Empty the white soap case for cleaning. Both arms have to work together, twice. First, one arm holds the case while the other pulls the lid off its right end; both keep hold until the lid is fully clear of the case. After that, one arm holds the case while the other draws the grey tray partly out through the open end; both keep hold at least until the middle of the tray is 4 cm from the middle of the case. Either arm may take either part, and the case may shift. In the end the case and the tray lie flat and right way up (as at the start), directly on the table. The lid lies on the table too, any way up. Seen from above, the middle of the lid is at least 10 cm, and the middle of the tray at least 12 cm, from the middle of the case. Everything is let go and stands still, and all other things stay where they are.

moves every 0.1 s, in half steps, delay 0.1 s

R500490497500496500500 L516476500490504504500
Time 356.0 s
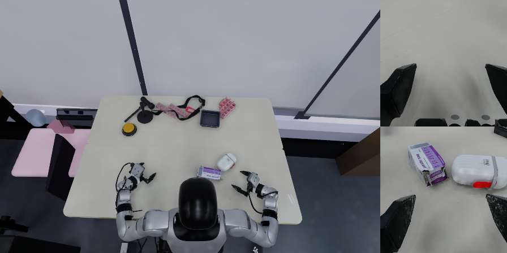C557 R559766346425535556561504579082e577740280 L450773361557543570578497438082e438743286

R502478496500492500500 L533452501481508509500
R502472496501490502500 L543440500477510510500
R502468496503490503500 L561458500478508506500
R499468496503488503500 L575478498481506503500
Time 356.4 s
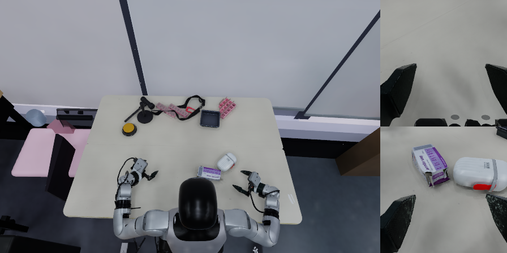C557 R560763346423535553558504582082e578739280 L455765362557554562576495435082e435741289

R500466497501488502500 L582490497483506502500
R500466497501488502500 L582498497486506505500
R500468497501490502500 L585506497487504503500
R500468497503490503500 L585510497487504503500
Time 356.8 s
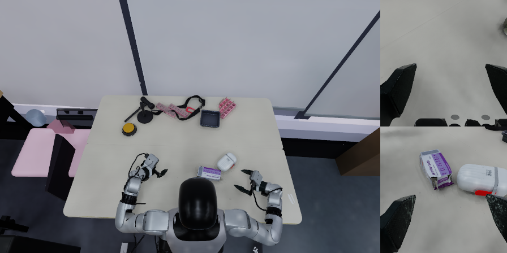C557 R560759345419535547552504585082e580736281 L470763363558559556574492433082e437741296

R502470496503490503500e518472506 L585510497487504503500
R503472495503488503500e519470507 L584510496488504505500
R502476493503488503500 L584510496488504505500
R501482492501490504500 L583510494487504506500
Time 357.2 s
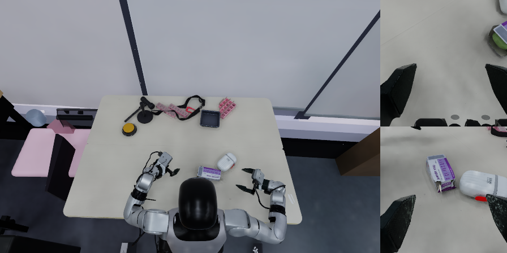C557 R561755343416534542546504589082e582733282 L484763363558563552573489432082e444745304

R502484490503490503500 L582510497487506506500
R505486490501490502500 L581512496487506506500
R506488489503490503500e511480506 L580514497488504508500
R508490488501490502500e511478506 L581514499488504508500
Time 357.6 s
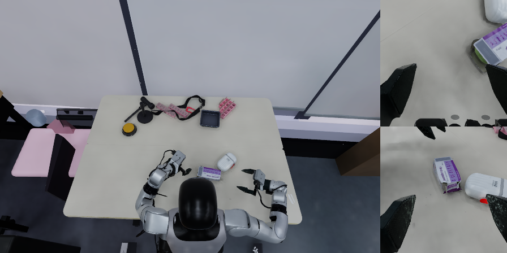C557 R561753341413533537540504592082e583731283 L500764363559567545570486430082e455747312

R507494486501490502500 L576512502491504508500
R505502485501490504500 L575512504491504511500
R507504483501490502500 L578510504492504509500
R508504485501490502500e505488509 L579508503491504508500
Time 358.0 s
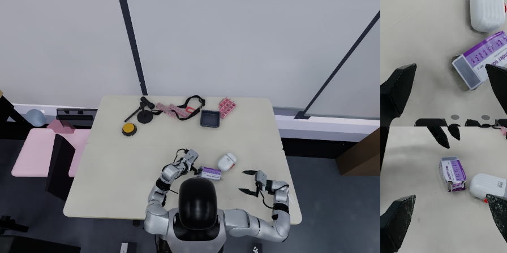C557 R562753339410532531534504594082e584729283 L514765364558571540569483429082e467746318

R508506482501490502500e508484509 L579508503491504508500
R508504482501490502500 L581508504492504509500
R505504485503490503500 L575508504494504508500
R506500492501492502500 L551506504498502507500e533476516
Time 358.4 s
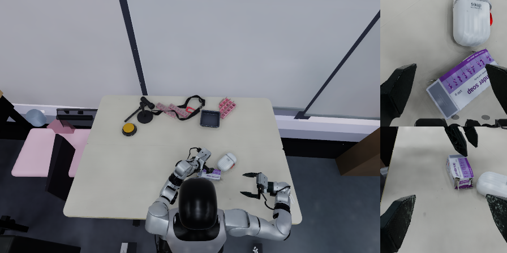C557 R563754335408532525528504596082e585728285 L527766364557575534568481429082e478743321

R505498496 L542504503498502507500e522476516
R504498499 L549498495497506503500
L554496492496508501500
R504498502 L544498496497506500500
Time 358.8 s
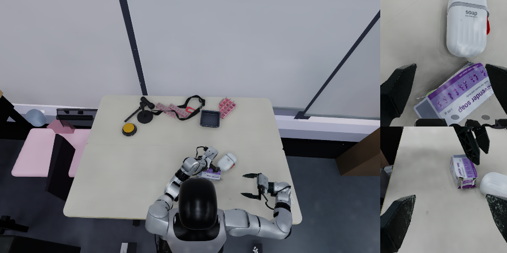C557 R563755335408531523525504597082e585727286 L533767365554577533569482430082e483739323

R503496503e507482505 L536498498
R501496502e507480505 L531496497
L530492498501506502500
L528492499503506503500
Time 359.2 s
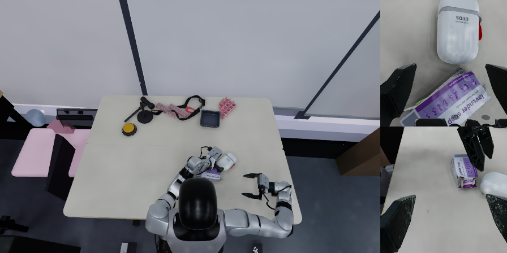C557 R563754334408531522525504597082e586725286 L537768365554578531569480430082e486737324

L526494499
L524494497
L518492500
L514492501
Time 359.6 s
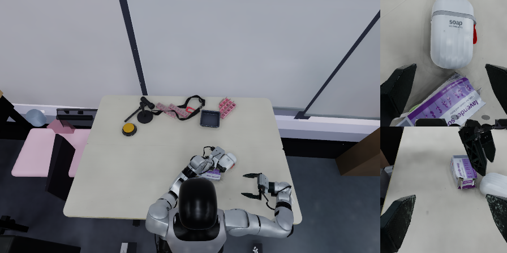C557 R563754335408531523525504597082e586725286 L540768365554579530568479430082e488735325

L508492501
L510490499
L510490499
L510490499
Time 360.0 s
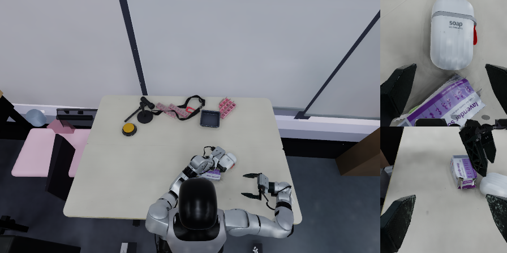C557 R563754335408531523525504597082e586725286 L540768365554579530568480430082e488735325

L507492499
L504494499
L504496499
hold
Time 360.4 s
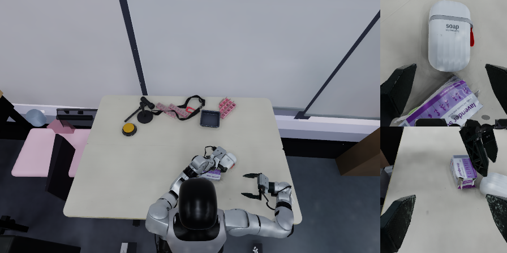C557 R563754335408531523525504597082e586725286 L541767365554578531567481429082e489734325

hold
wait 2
L508510506508502509500
L518518511516502515500
L523534514519502518500
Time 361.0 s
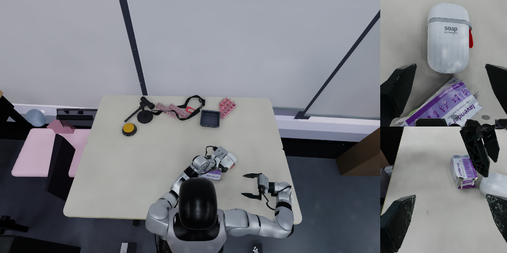C557 R563754335408531523525504597082e586725286 L543768366552579533567487427082e491733324

L520546517516502515500
L512546516509500511500
L506542513504500505500
Re504486507 L502534509
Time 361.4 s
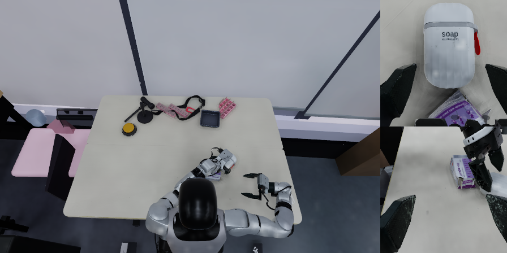C557 R563754335408531523525504597082e586724286 L546774368547580538567496426082e495731324

Re504484507 L501528507
L501518504500500500493
L500512503500500500493
L498508501500500500494
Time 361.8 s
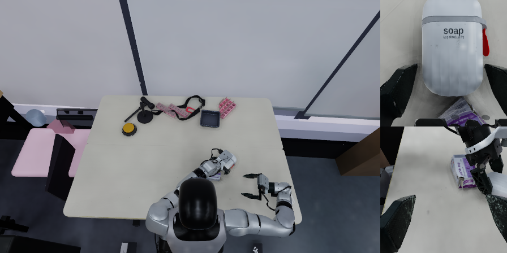C557 R563754334408531523525505597082e587723287 L547778368547580538567496426076e496730323

L500504500
hold
hold
hold
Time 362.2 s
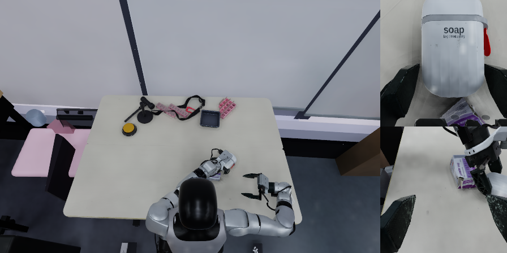C557 R563754334408531523525504597082e587723287 L547778368547580538567496426074e496730323

hold
L500502500500500500460
L500502500500500500460
L499500498500500500460
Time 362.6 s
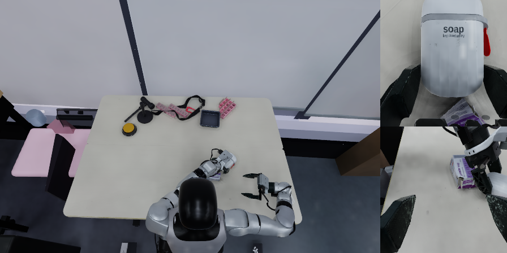C557 R563754335408531523525504597082e587723287 L547778369547580538567496426067e496730323

L499500498500500500460
L499500498500500500460
L490472501500504500490
L479444500502510499490
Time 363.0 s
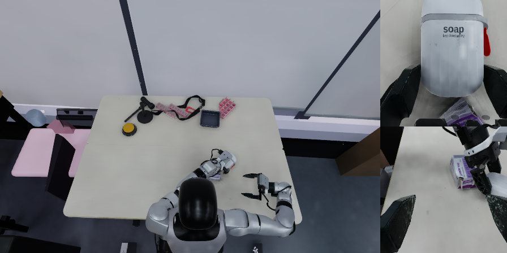C557 R563754335408531523525504597082e587723287 L546778368547580538566496425067e495730324

L482436497500512497490
L475438490499522496490
L466440485498530494490
L467450492499524496490
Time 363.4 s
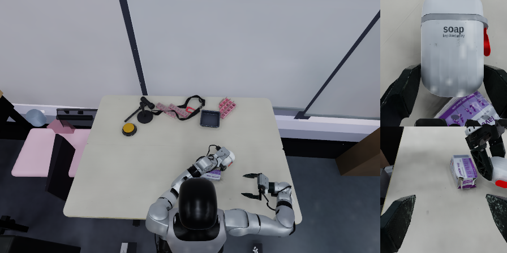C557 R563754335408531523525504597082e587722287 L539767370550579535560498420067e487731327

Re504488507 L467470481498532494490
Re502486509 L456484480496538493490
R479502521500498500500 L441488490502540493490
R457504542500496503500 L453490483498540491490
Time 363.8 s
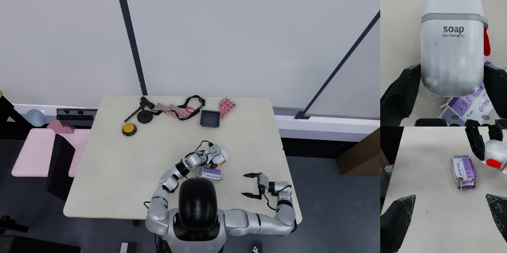C557 R563754336408531523525503597082e587722289 L528764370556579525544498410067e475730331

R453506546499494498500 L467490484498532491490
R450510543496492498500 L464490486498530491490
R450510546496492498500 L460488490499532490490
R453508544496492498500 L459488496501528492490
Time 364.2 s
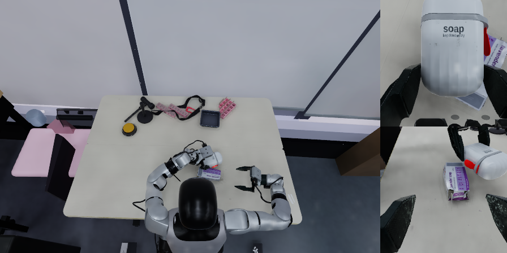C557 R553753346406529520521502598082e585724296 L521764367562578512525495403067e464728331

R454510545496492498500 L459486496501530492490
R453510549495492497500 L453486498501530492490
R453510546496494498500 L450488504502524493490
R454510545496494495500 L451488505503526492490
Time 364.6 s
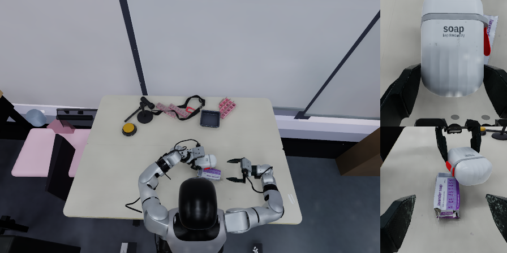C557 R545754355405529515516503599082e581728304 L513763366565576500507494400067e456726330

R454510545497494497500 L453488504502526493490
R454506545500492497500 L450488506502524493490
R474508525499496496500 L468488506503514495490
R475506514 L484488509503504495490
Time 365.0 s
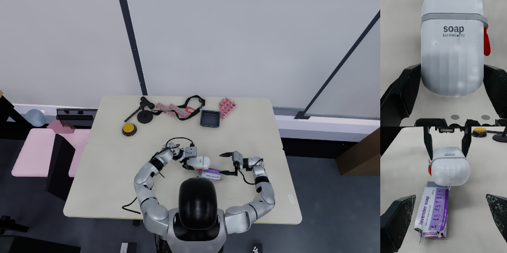C557 R537755362405529513514504599082e577730311 L506763365566574490491494401067e453725330

R471504507 L494490508
R464500507 L495490510
R466498506e496490514 L495490510
R471496507e496490514 L495490510
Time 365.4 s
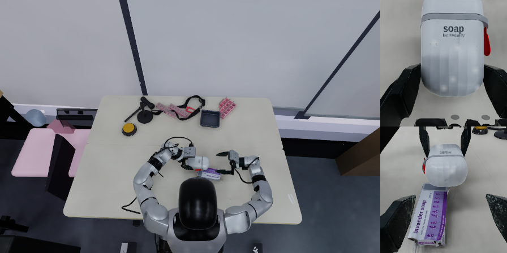C557 R533757363406531512514505599082e576731313 L505763365566574490490495401067e453725329

R474494504 L497490508
R477494504 L500492506
R476492505 L500496503
R476494505
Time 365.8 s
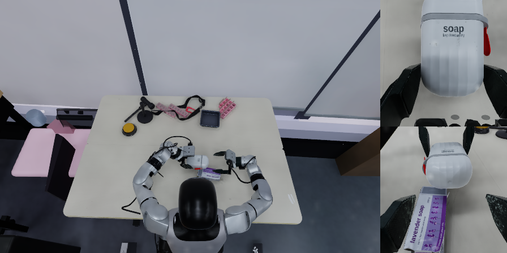C557 R530757364406531512514505599082e575730314 L505762366567573491492496400067e452725329

R480494504
R486494502
R491492502
R493492501503494500500
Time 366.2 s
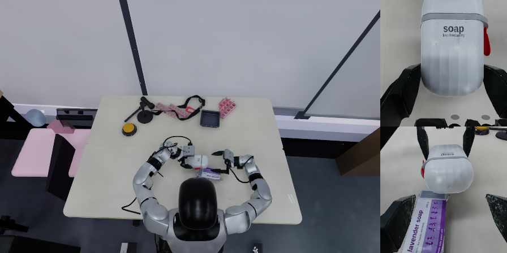C557 R528757364406531512514505599082e575730315 L505762366568573491492496400067e452725329

R493494501
R496494501
R496496498
hold
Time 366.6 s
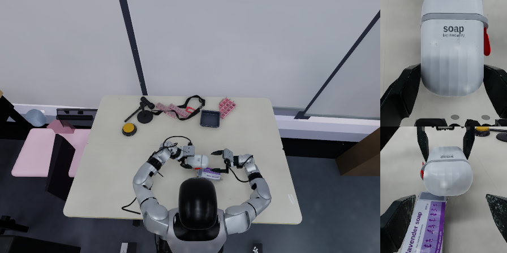C557 R528756364405531511513504599082e574730315 L505762366568573491492496400067e452725329

hold
hold
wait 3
R487500501503500497500
R476500500505498496500
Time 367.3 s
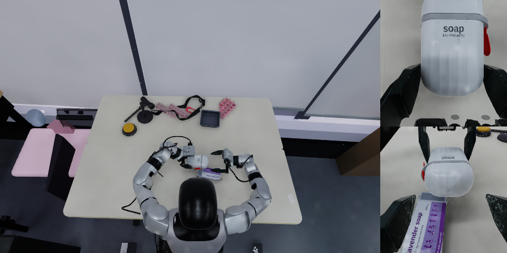C557 R527756364405531510512503599082e574730315 L505762366568573491492496400067e452725329

R467504502503498495500
R466506503
R470506502
R477504501
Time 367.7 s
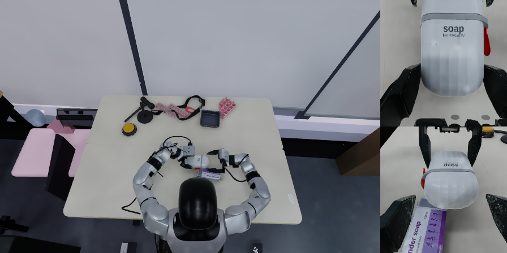C557 R522756364406533509511501599082e573730316 L505762366568573491492496400067e452725329

R484504500500502500494
R487502501500502500494
R493502501500500500494
R496504501
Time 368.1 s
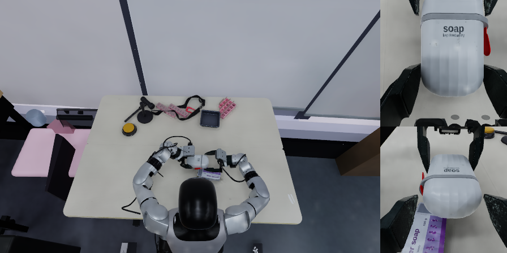C557 R520756364406533510511501599076e573730317 L505762366568573491492496400067e452725329

hold
hold
hold
hold
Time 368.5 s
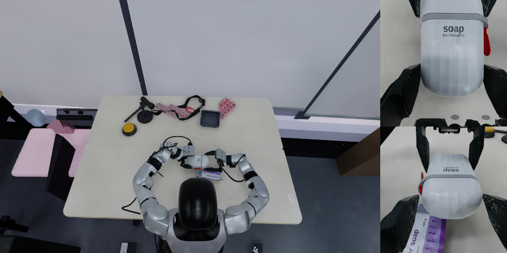C557 R520757364406533510511501599074e573731317 L505762366568573491492496400067e452725329

R500500500498502501460
R500500500498502501460
R500500500500500500460
R500500500500500500460
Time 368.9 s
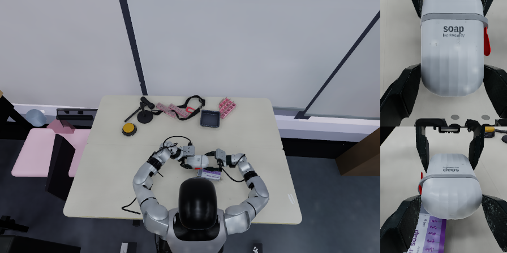C557 R520757364406533510511501599068e573731317 L505762366567573491492495400067e452725329

R500500500500500500460
R503498500 L497500500
R507498499 L494500500
R517498498 L489502502
R526498499 L483502502
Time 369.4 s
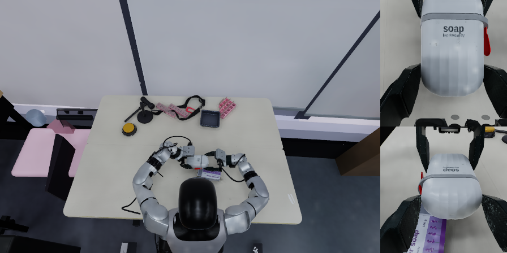C557 R520757364406533510511501599068e573730316 L505762366568573491491496400067e452725329

R541496499 L477504504
R552498499 L470506505
R545502506498502486490 L480502501
R537512515498502473490 L487500501
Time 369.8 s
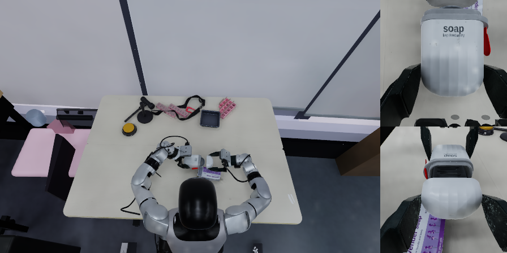C557 R527756364407534510511501599068e574729316 L501762367568573491492495400067e450725328

R534522521494502460490 L473508500500496503490
R534530518493500456490 L459514499498492504490
R537532518493502453490 L449518496500488506490
R540534518493502453490 L454516495500488506490
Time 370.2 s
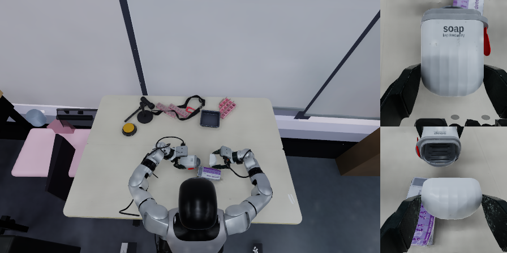C557 R531759368417555509511500599068e574725319 L494765366566575494497494400067e447725326

R541532520493502453490 L454516495500488506490
R540530521493502453490 L455516497498486504490
R538530520493502453490 L454516495498486504490
R540530518493504453490 L452514497498486504490
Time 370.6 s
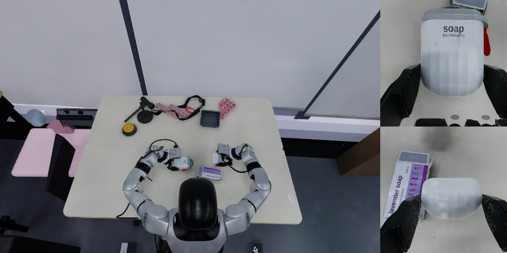C557 R536763372435575508511500599068e571721324 L485768365563578499506493400067e442725322

R541530520493504453490 L454514495498488504490
R543530519493504453490 L454514495498488504490
R544528520493502453490 L455516497497488503490
R547528520495504451490 L458516497498488501490
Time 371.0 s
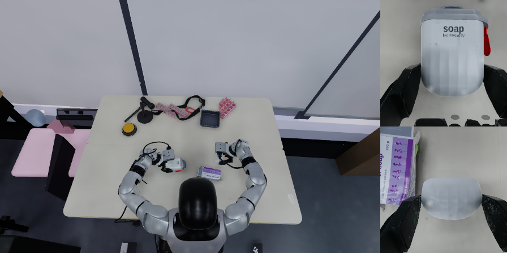C557 R540768375456589505512500599068e566719328 L477771364560580502513492401067e439725319

R541534517494504450490 L470520499498490501490
R537538513494504450490 L479522500498492501490
R528542508496502456490 L491522502
R525540505497502460490 L496524498
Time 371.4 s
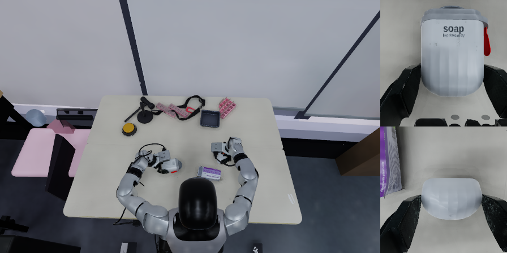C557 R543775377479598501511501599068e558719332 L473774364560580504518492402067e438726318

R522532504500502473490 L496522498
R521524506501502483490 L497520497
R518516503502502490490 L497514497
R518514500501502492490 L497510497
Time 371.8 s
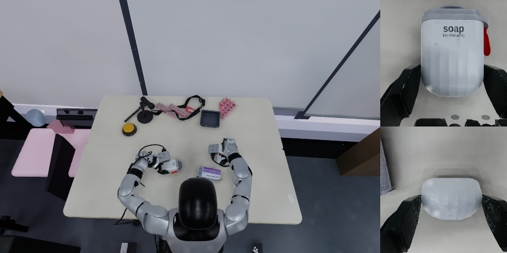C557 R543778378487599502512500599068e553721333 L473776365561579505519492402067e439727318

R516512497499502493516 L496508495
R517512496499502493516 L496508495
R516512494499500493513 L497506497
R511502501500500494500 L497506497
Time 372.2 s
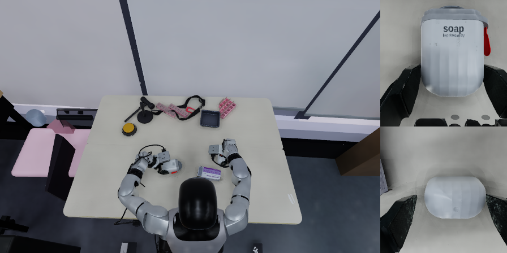C557 R544780377489599501513500599081e553721333 L473776365560580505519492402067e439727318

R507500502 L497506497
R504500502
R503498503
R501468502501496504500
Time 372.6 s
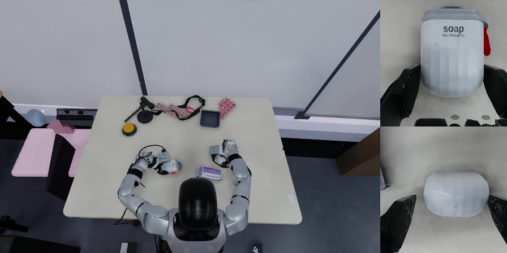C557 R545780377491600501513500599081e554720333 L472777364560580504519492402067e439727318

R496438501499494511500
R489424499499492517500
R451442492497490524500
R429458485498488528500
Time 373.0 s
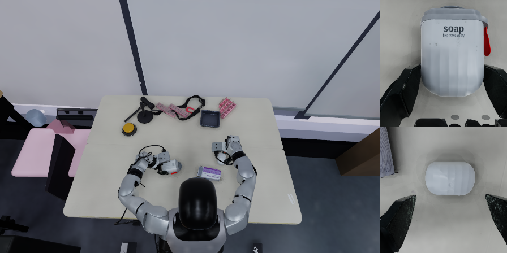C557 R546770378485599502510500600081e558717333 L472777364560580504519491402067e439727318

R423470485498490528500
R420478487500490527494
R414488487498490528494
R412492487500490527500
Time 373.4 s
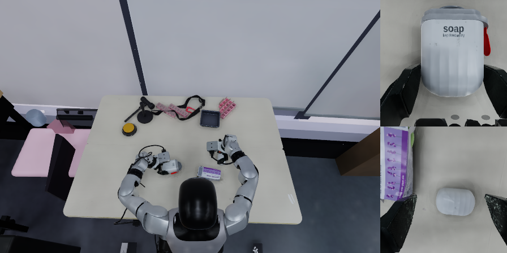C557 R533766375472596499503502600077e559716332 L472777364560580504519491402067e439727318

R410496485498490528500
R410496482498492528500
R412496484498492528500
R412494484498492528493
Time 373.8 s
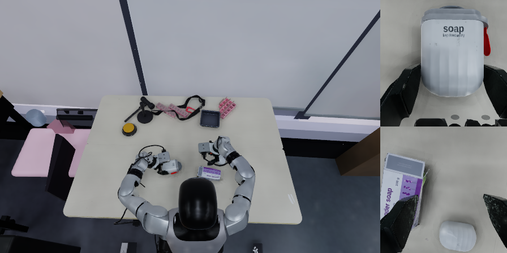C557 R519766372459591496497502600076e556718333 L472777364560580504519491402067e439727318

R409494484498490528493
R415494484498490528500
R416500486498492528500
R419506486498492525500
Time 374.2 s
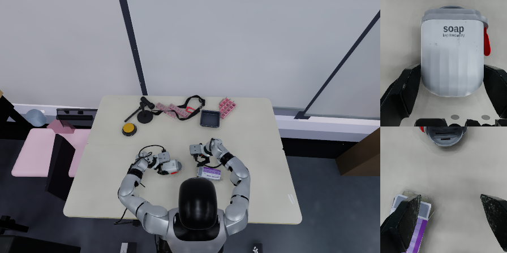C557 R506766370448585493490502600070e551721334 L472777364560580504519491402067e439727318

R423510488498494523500
R451504492499496517500
R466514495499500511495
R475522495498500507495
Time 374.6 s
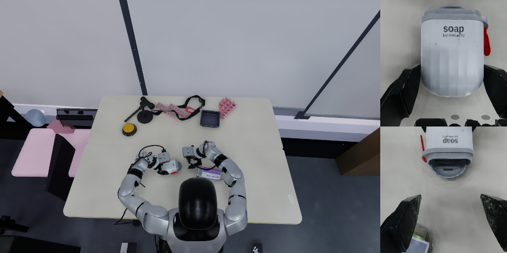C557 R497768369441580492487501599068e546724334 L472777364560580504519491402067e439727318

R472526492498500507500
R480524496
R485520498
R486516496
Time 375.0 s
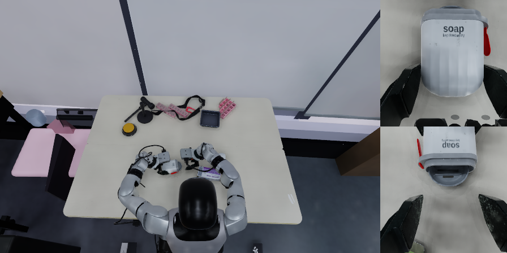C557 R493773368439579491487501599065e543726333 L472777364560580504519491402067e439727318

R488516495
R488514495
R485516495
R488512495
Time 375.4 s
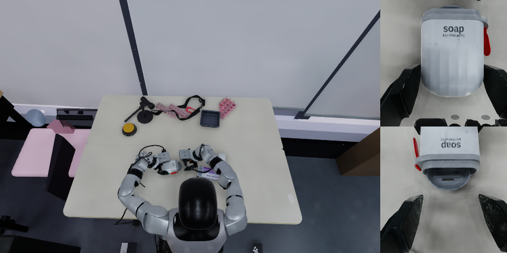C557 R492775368439579491487501599065e540726333 L472777364560580504519491402067e439727318

R492508497
R495504497
R493502495
R493500495
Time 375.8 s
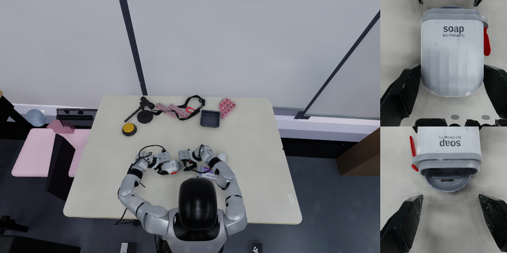C557 R492776368439579492488501599065e539727333 L472777364560580504519491402067e439727318

R493500495
R493500495
R495500494
R496500495
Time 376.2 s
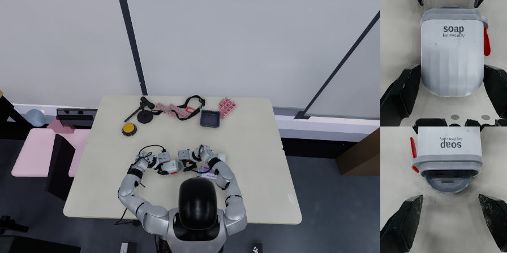C557 R491776368439579491487501599065e539727333 L472777364560580504519491402067e439727318

hold
hold
hold
R492498499500500500491
R485500498500500500491
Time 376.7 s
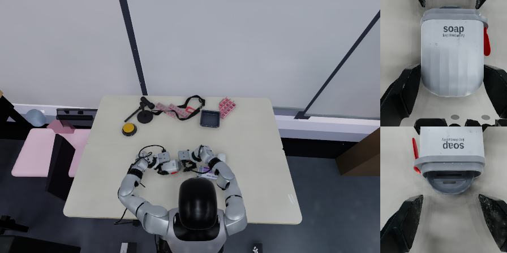C557 R491776367439579491487502599061e538727333 L472777364560580504519491402067e439727318

R483500499499500498495
R489498502
R489496502
R487498501
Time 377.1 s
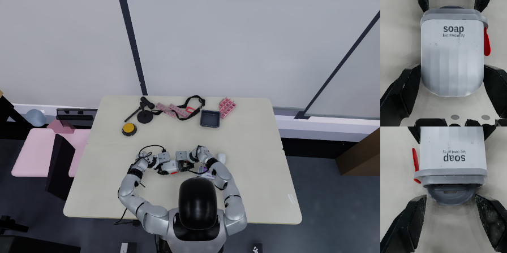C557 R488777366439579490487502599057e535727332 L472777364560580504519491402067e439727318

R490498501
R494498502
R495496504
R495496504503500500495
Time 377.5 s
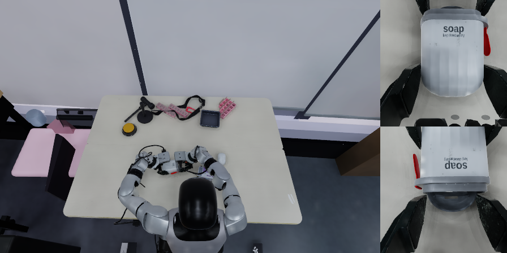C557 R486777366439579490487503599057e534727332 L472777364560580504519491402067e439727318

R497496503503500500495
R498496501
hold
hold
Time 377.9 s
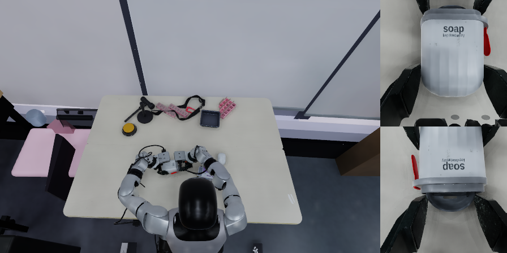C557 R486776366439579491488502599053e534727332 L472777364560580505519492402067e439727318

hold
R499500498500500500460
R499500498500500500460
R500500500500500500460
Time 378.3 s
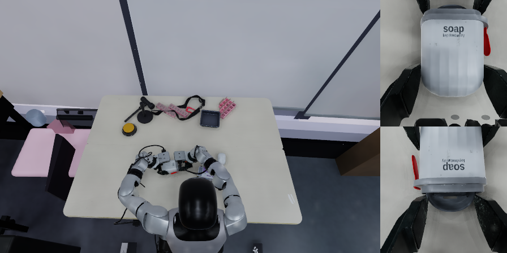C557 R486776366439579491488502599052e534727332 L472777364560580505519492402067e439727318

R500500500500500500460
R500500500500500500460
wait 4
R503500500 L497500500
R503498500 L492500499
R510498502 L479498497
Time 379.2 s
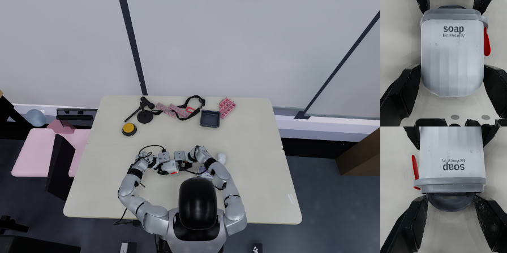C557 R486776366439579491487501599052e535727332 L472777364560580504518492402067e439727317

R518498503 L466500495
R528498505 L451500495
R531498505 L444498496
R532498504 L437498494
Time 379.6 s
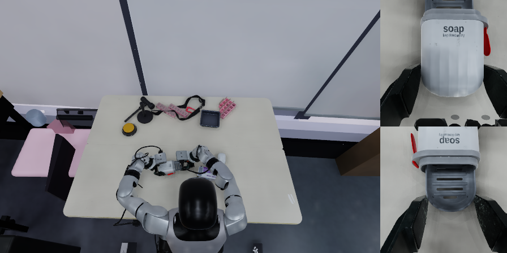C557 R490776367439579492488501599052e538727333 L466778363560580504518491402067e438727316

R534500505 L431498491
R532506504 L434500491
R530510503 L438500493
R525512505 L451502495
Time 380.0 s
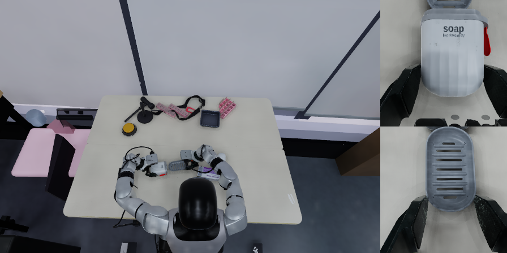C557 R495777368439579491488501599052e542727333 L455777361560580504518491402067e437727316

R522510504 L465502496
R515508502 L479500500
R510504502 L487498501
R507502502500500497514 L493498501501500502514
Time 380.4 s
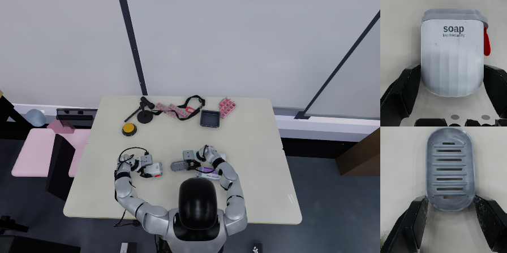C557 R497778368438578491488501599052e542728332 L451778361560580504518491402067e438727316

R507502502500500497514 L496498501501500502511
R504502502500500497511 L496500501501498502509
R505502503 L496500501
R505500503
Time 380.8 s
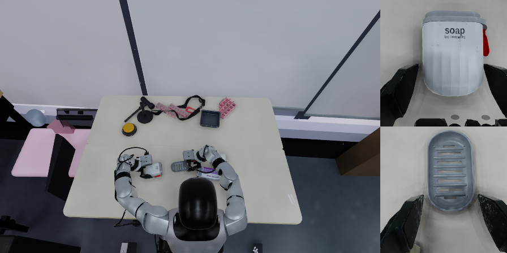C557 R497778368439579491488502599063e542728332 L451778361560580505518492402077e437727316

hold
hold
R501484502 L496488498500500500505
R504468502 L494476500500500500505
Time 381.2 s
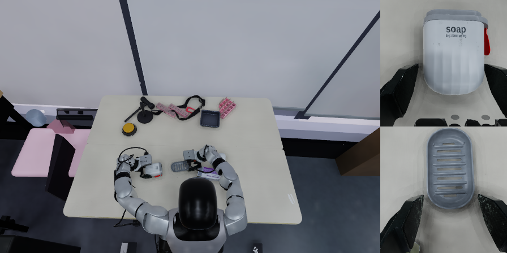C557 R498778368439579491488501599063e544727333 L451777361559581505518492402078e437726316

R510444502498500501511 L490450501
R510426499500500503511 L489432502
R516408500498500504514 L479416503
R517400498498500504508 L473412502
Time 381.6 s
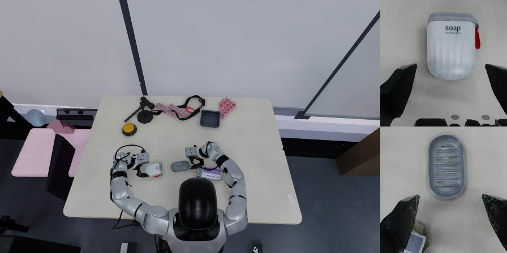C557 R501767370441580493488500599077e549723334 L447768361558582505519492402081e434722314

R507432496 L483442502
R499468496 L493472501
R493492495 L502494499
R497494500 L501494502
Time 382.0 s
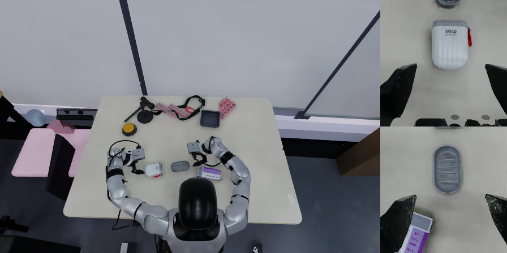C557 R503759369440580492487501599081e552719334 L444761361558581504518492402081e433718314

R497494500 L501496502
R497494500 L503496503
L503496503
L504498502
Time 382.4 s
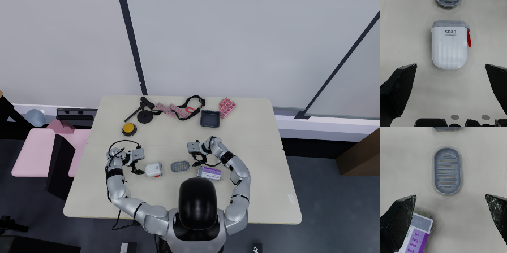C557 R502758369439579492488501599081e553719334 L444760361559581505518492402081e433718314

hold
hold
hold
hold
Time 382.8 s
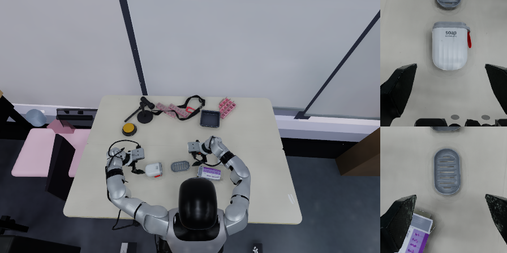C557 R502758369439579492488501599081e553719334 L444760361559580505518492402081e433718314

hold
hold
hold
hold
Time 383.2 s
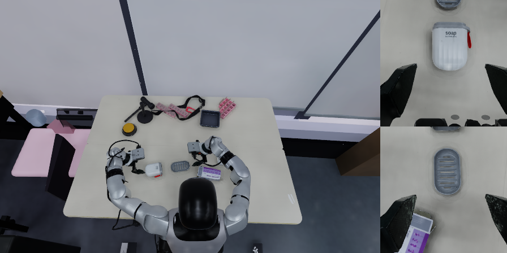C557 R502758369439579492488501599081e553719334 L445760361559580505518492402081e433718314

hold
hold
hold
hold
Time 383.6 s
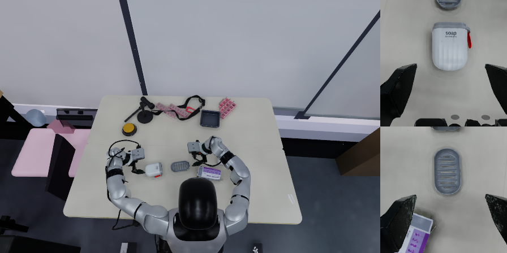C557 R502758369439579492488501599081e553719334 L445760361559580505518492402081e433718314

hold
hold
hold
hold
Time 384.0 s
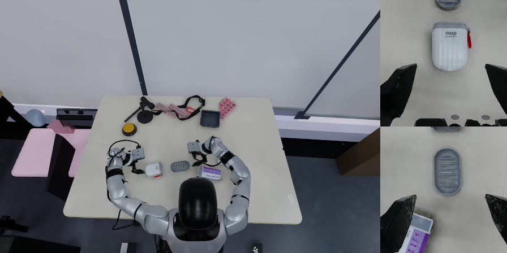C557 R502758369439579492488501599081e553719334 L445760361559580505518492402081e433718314

done
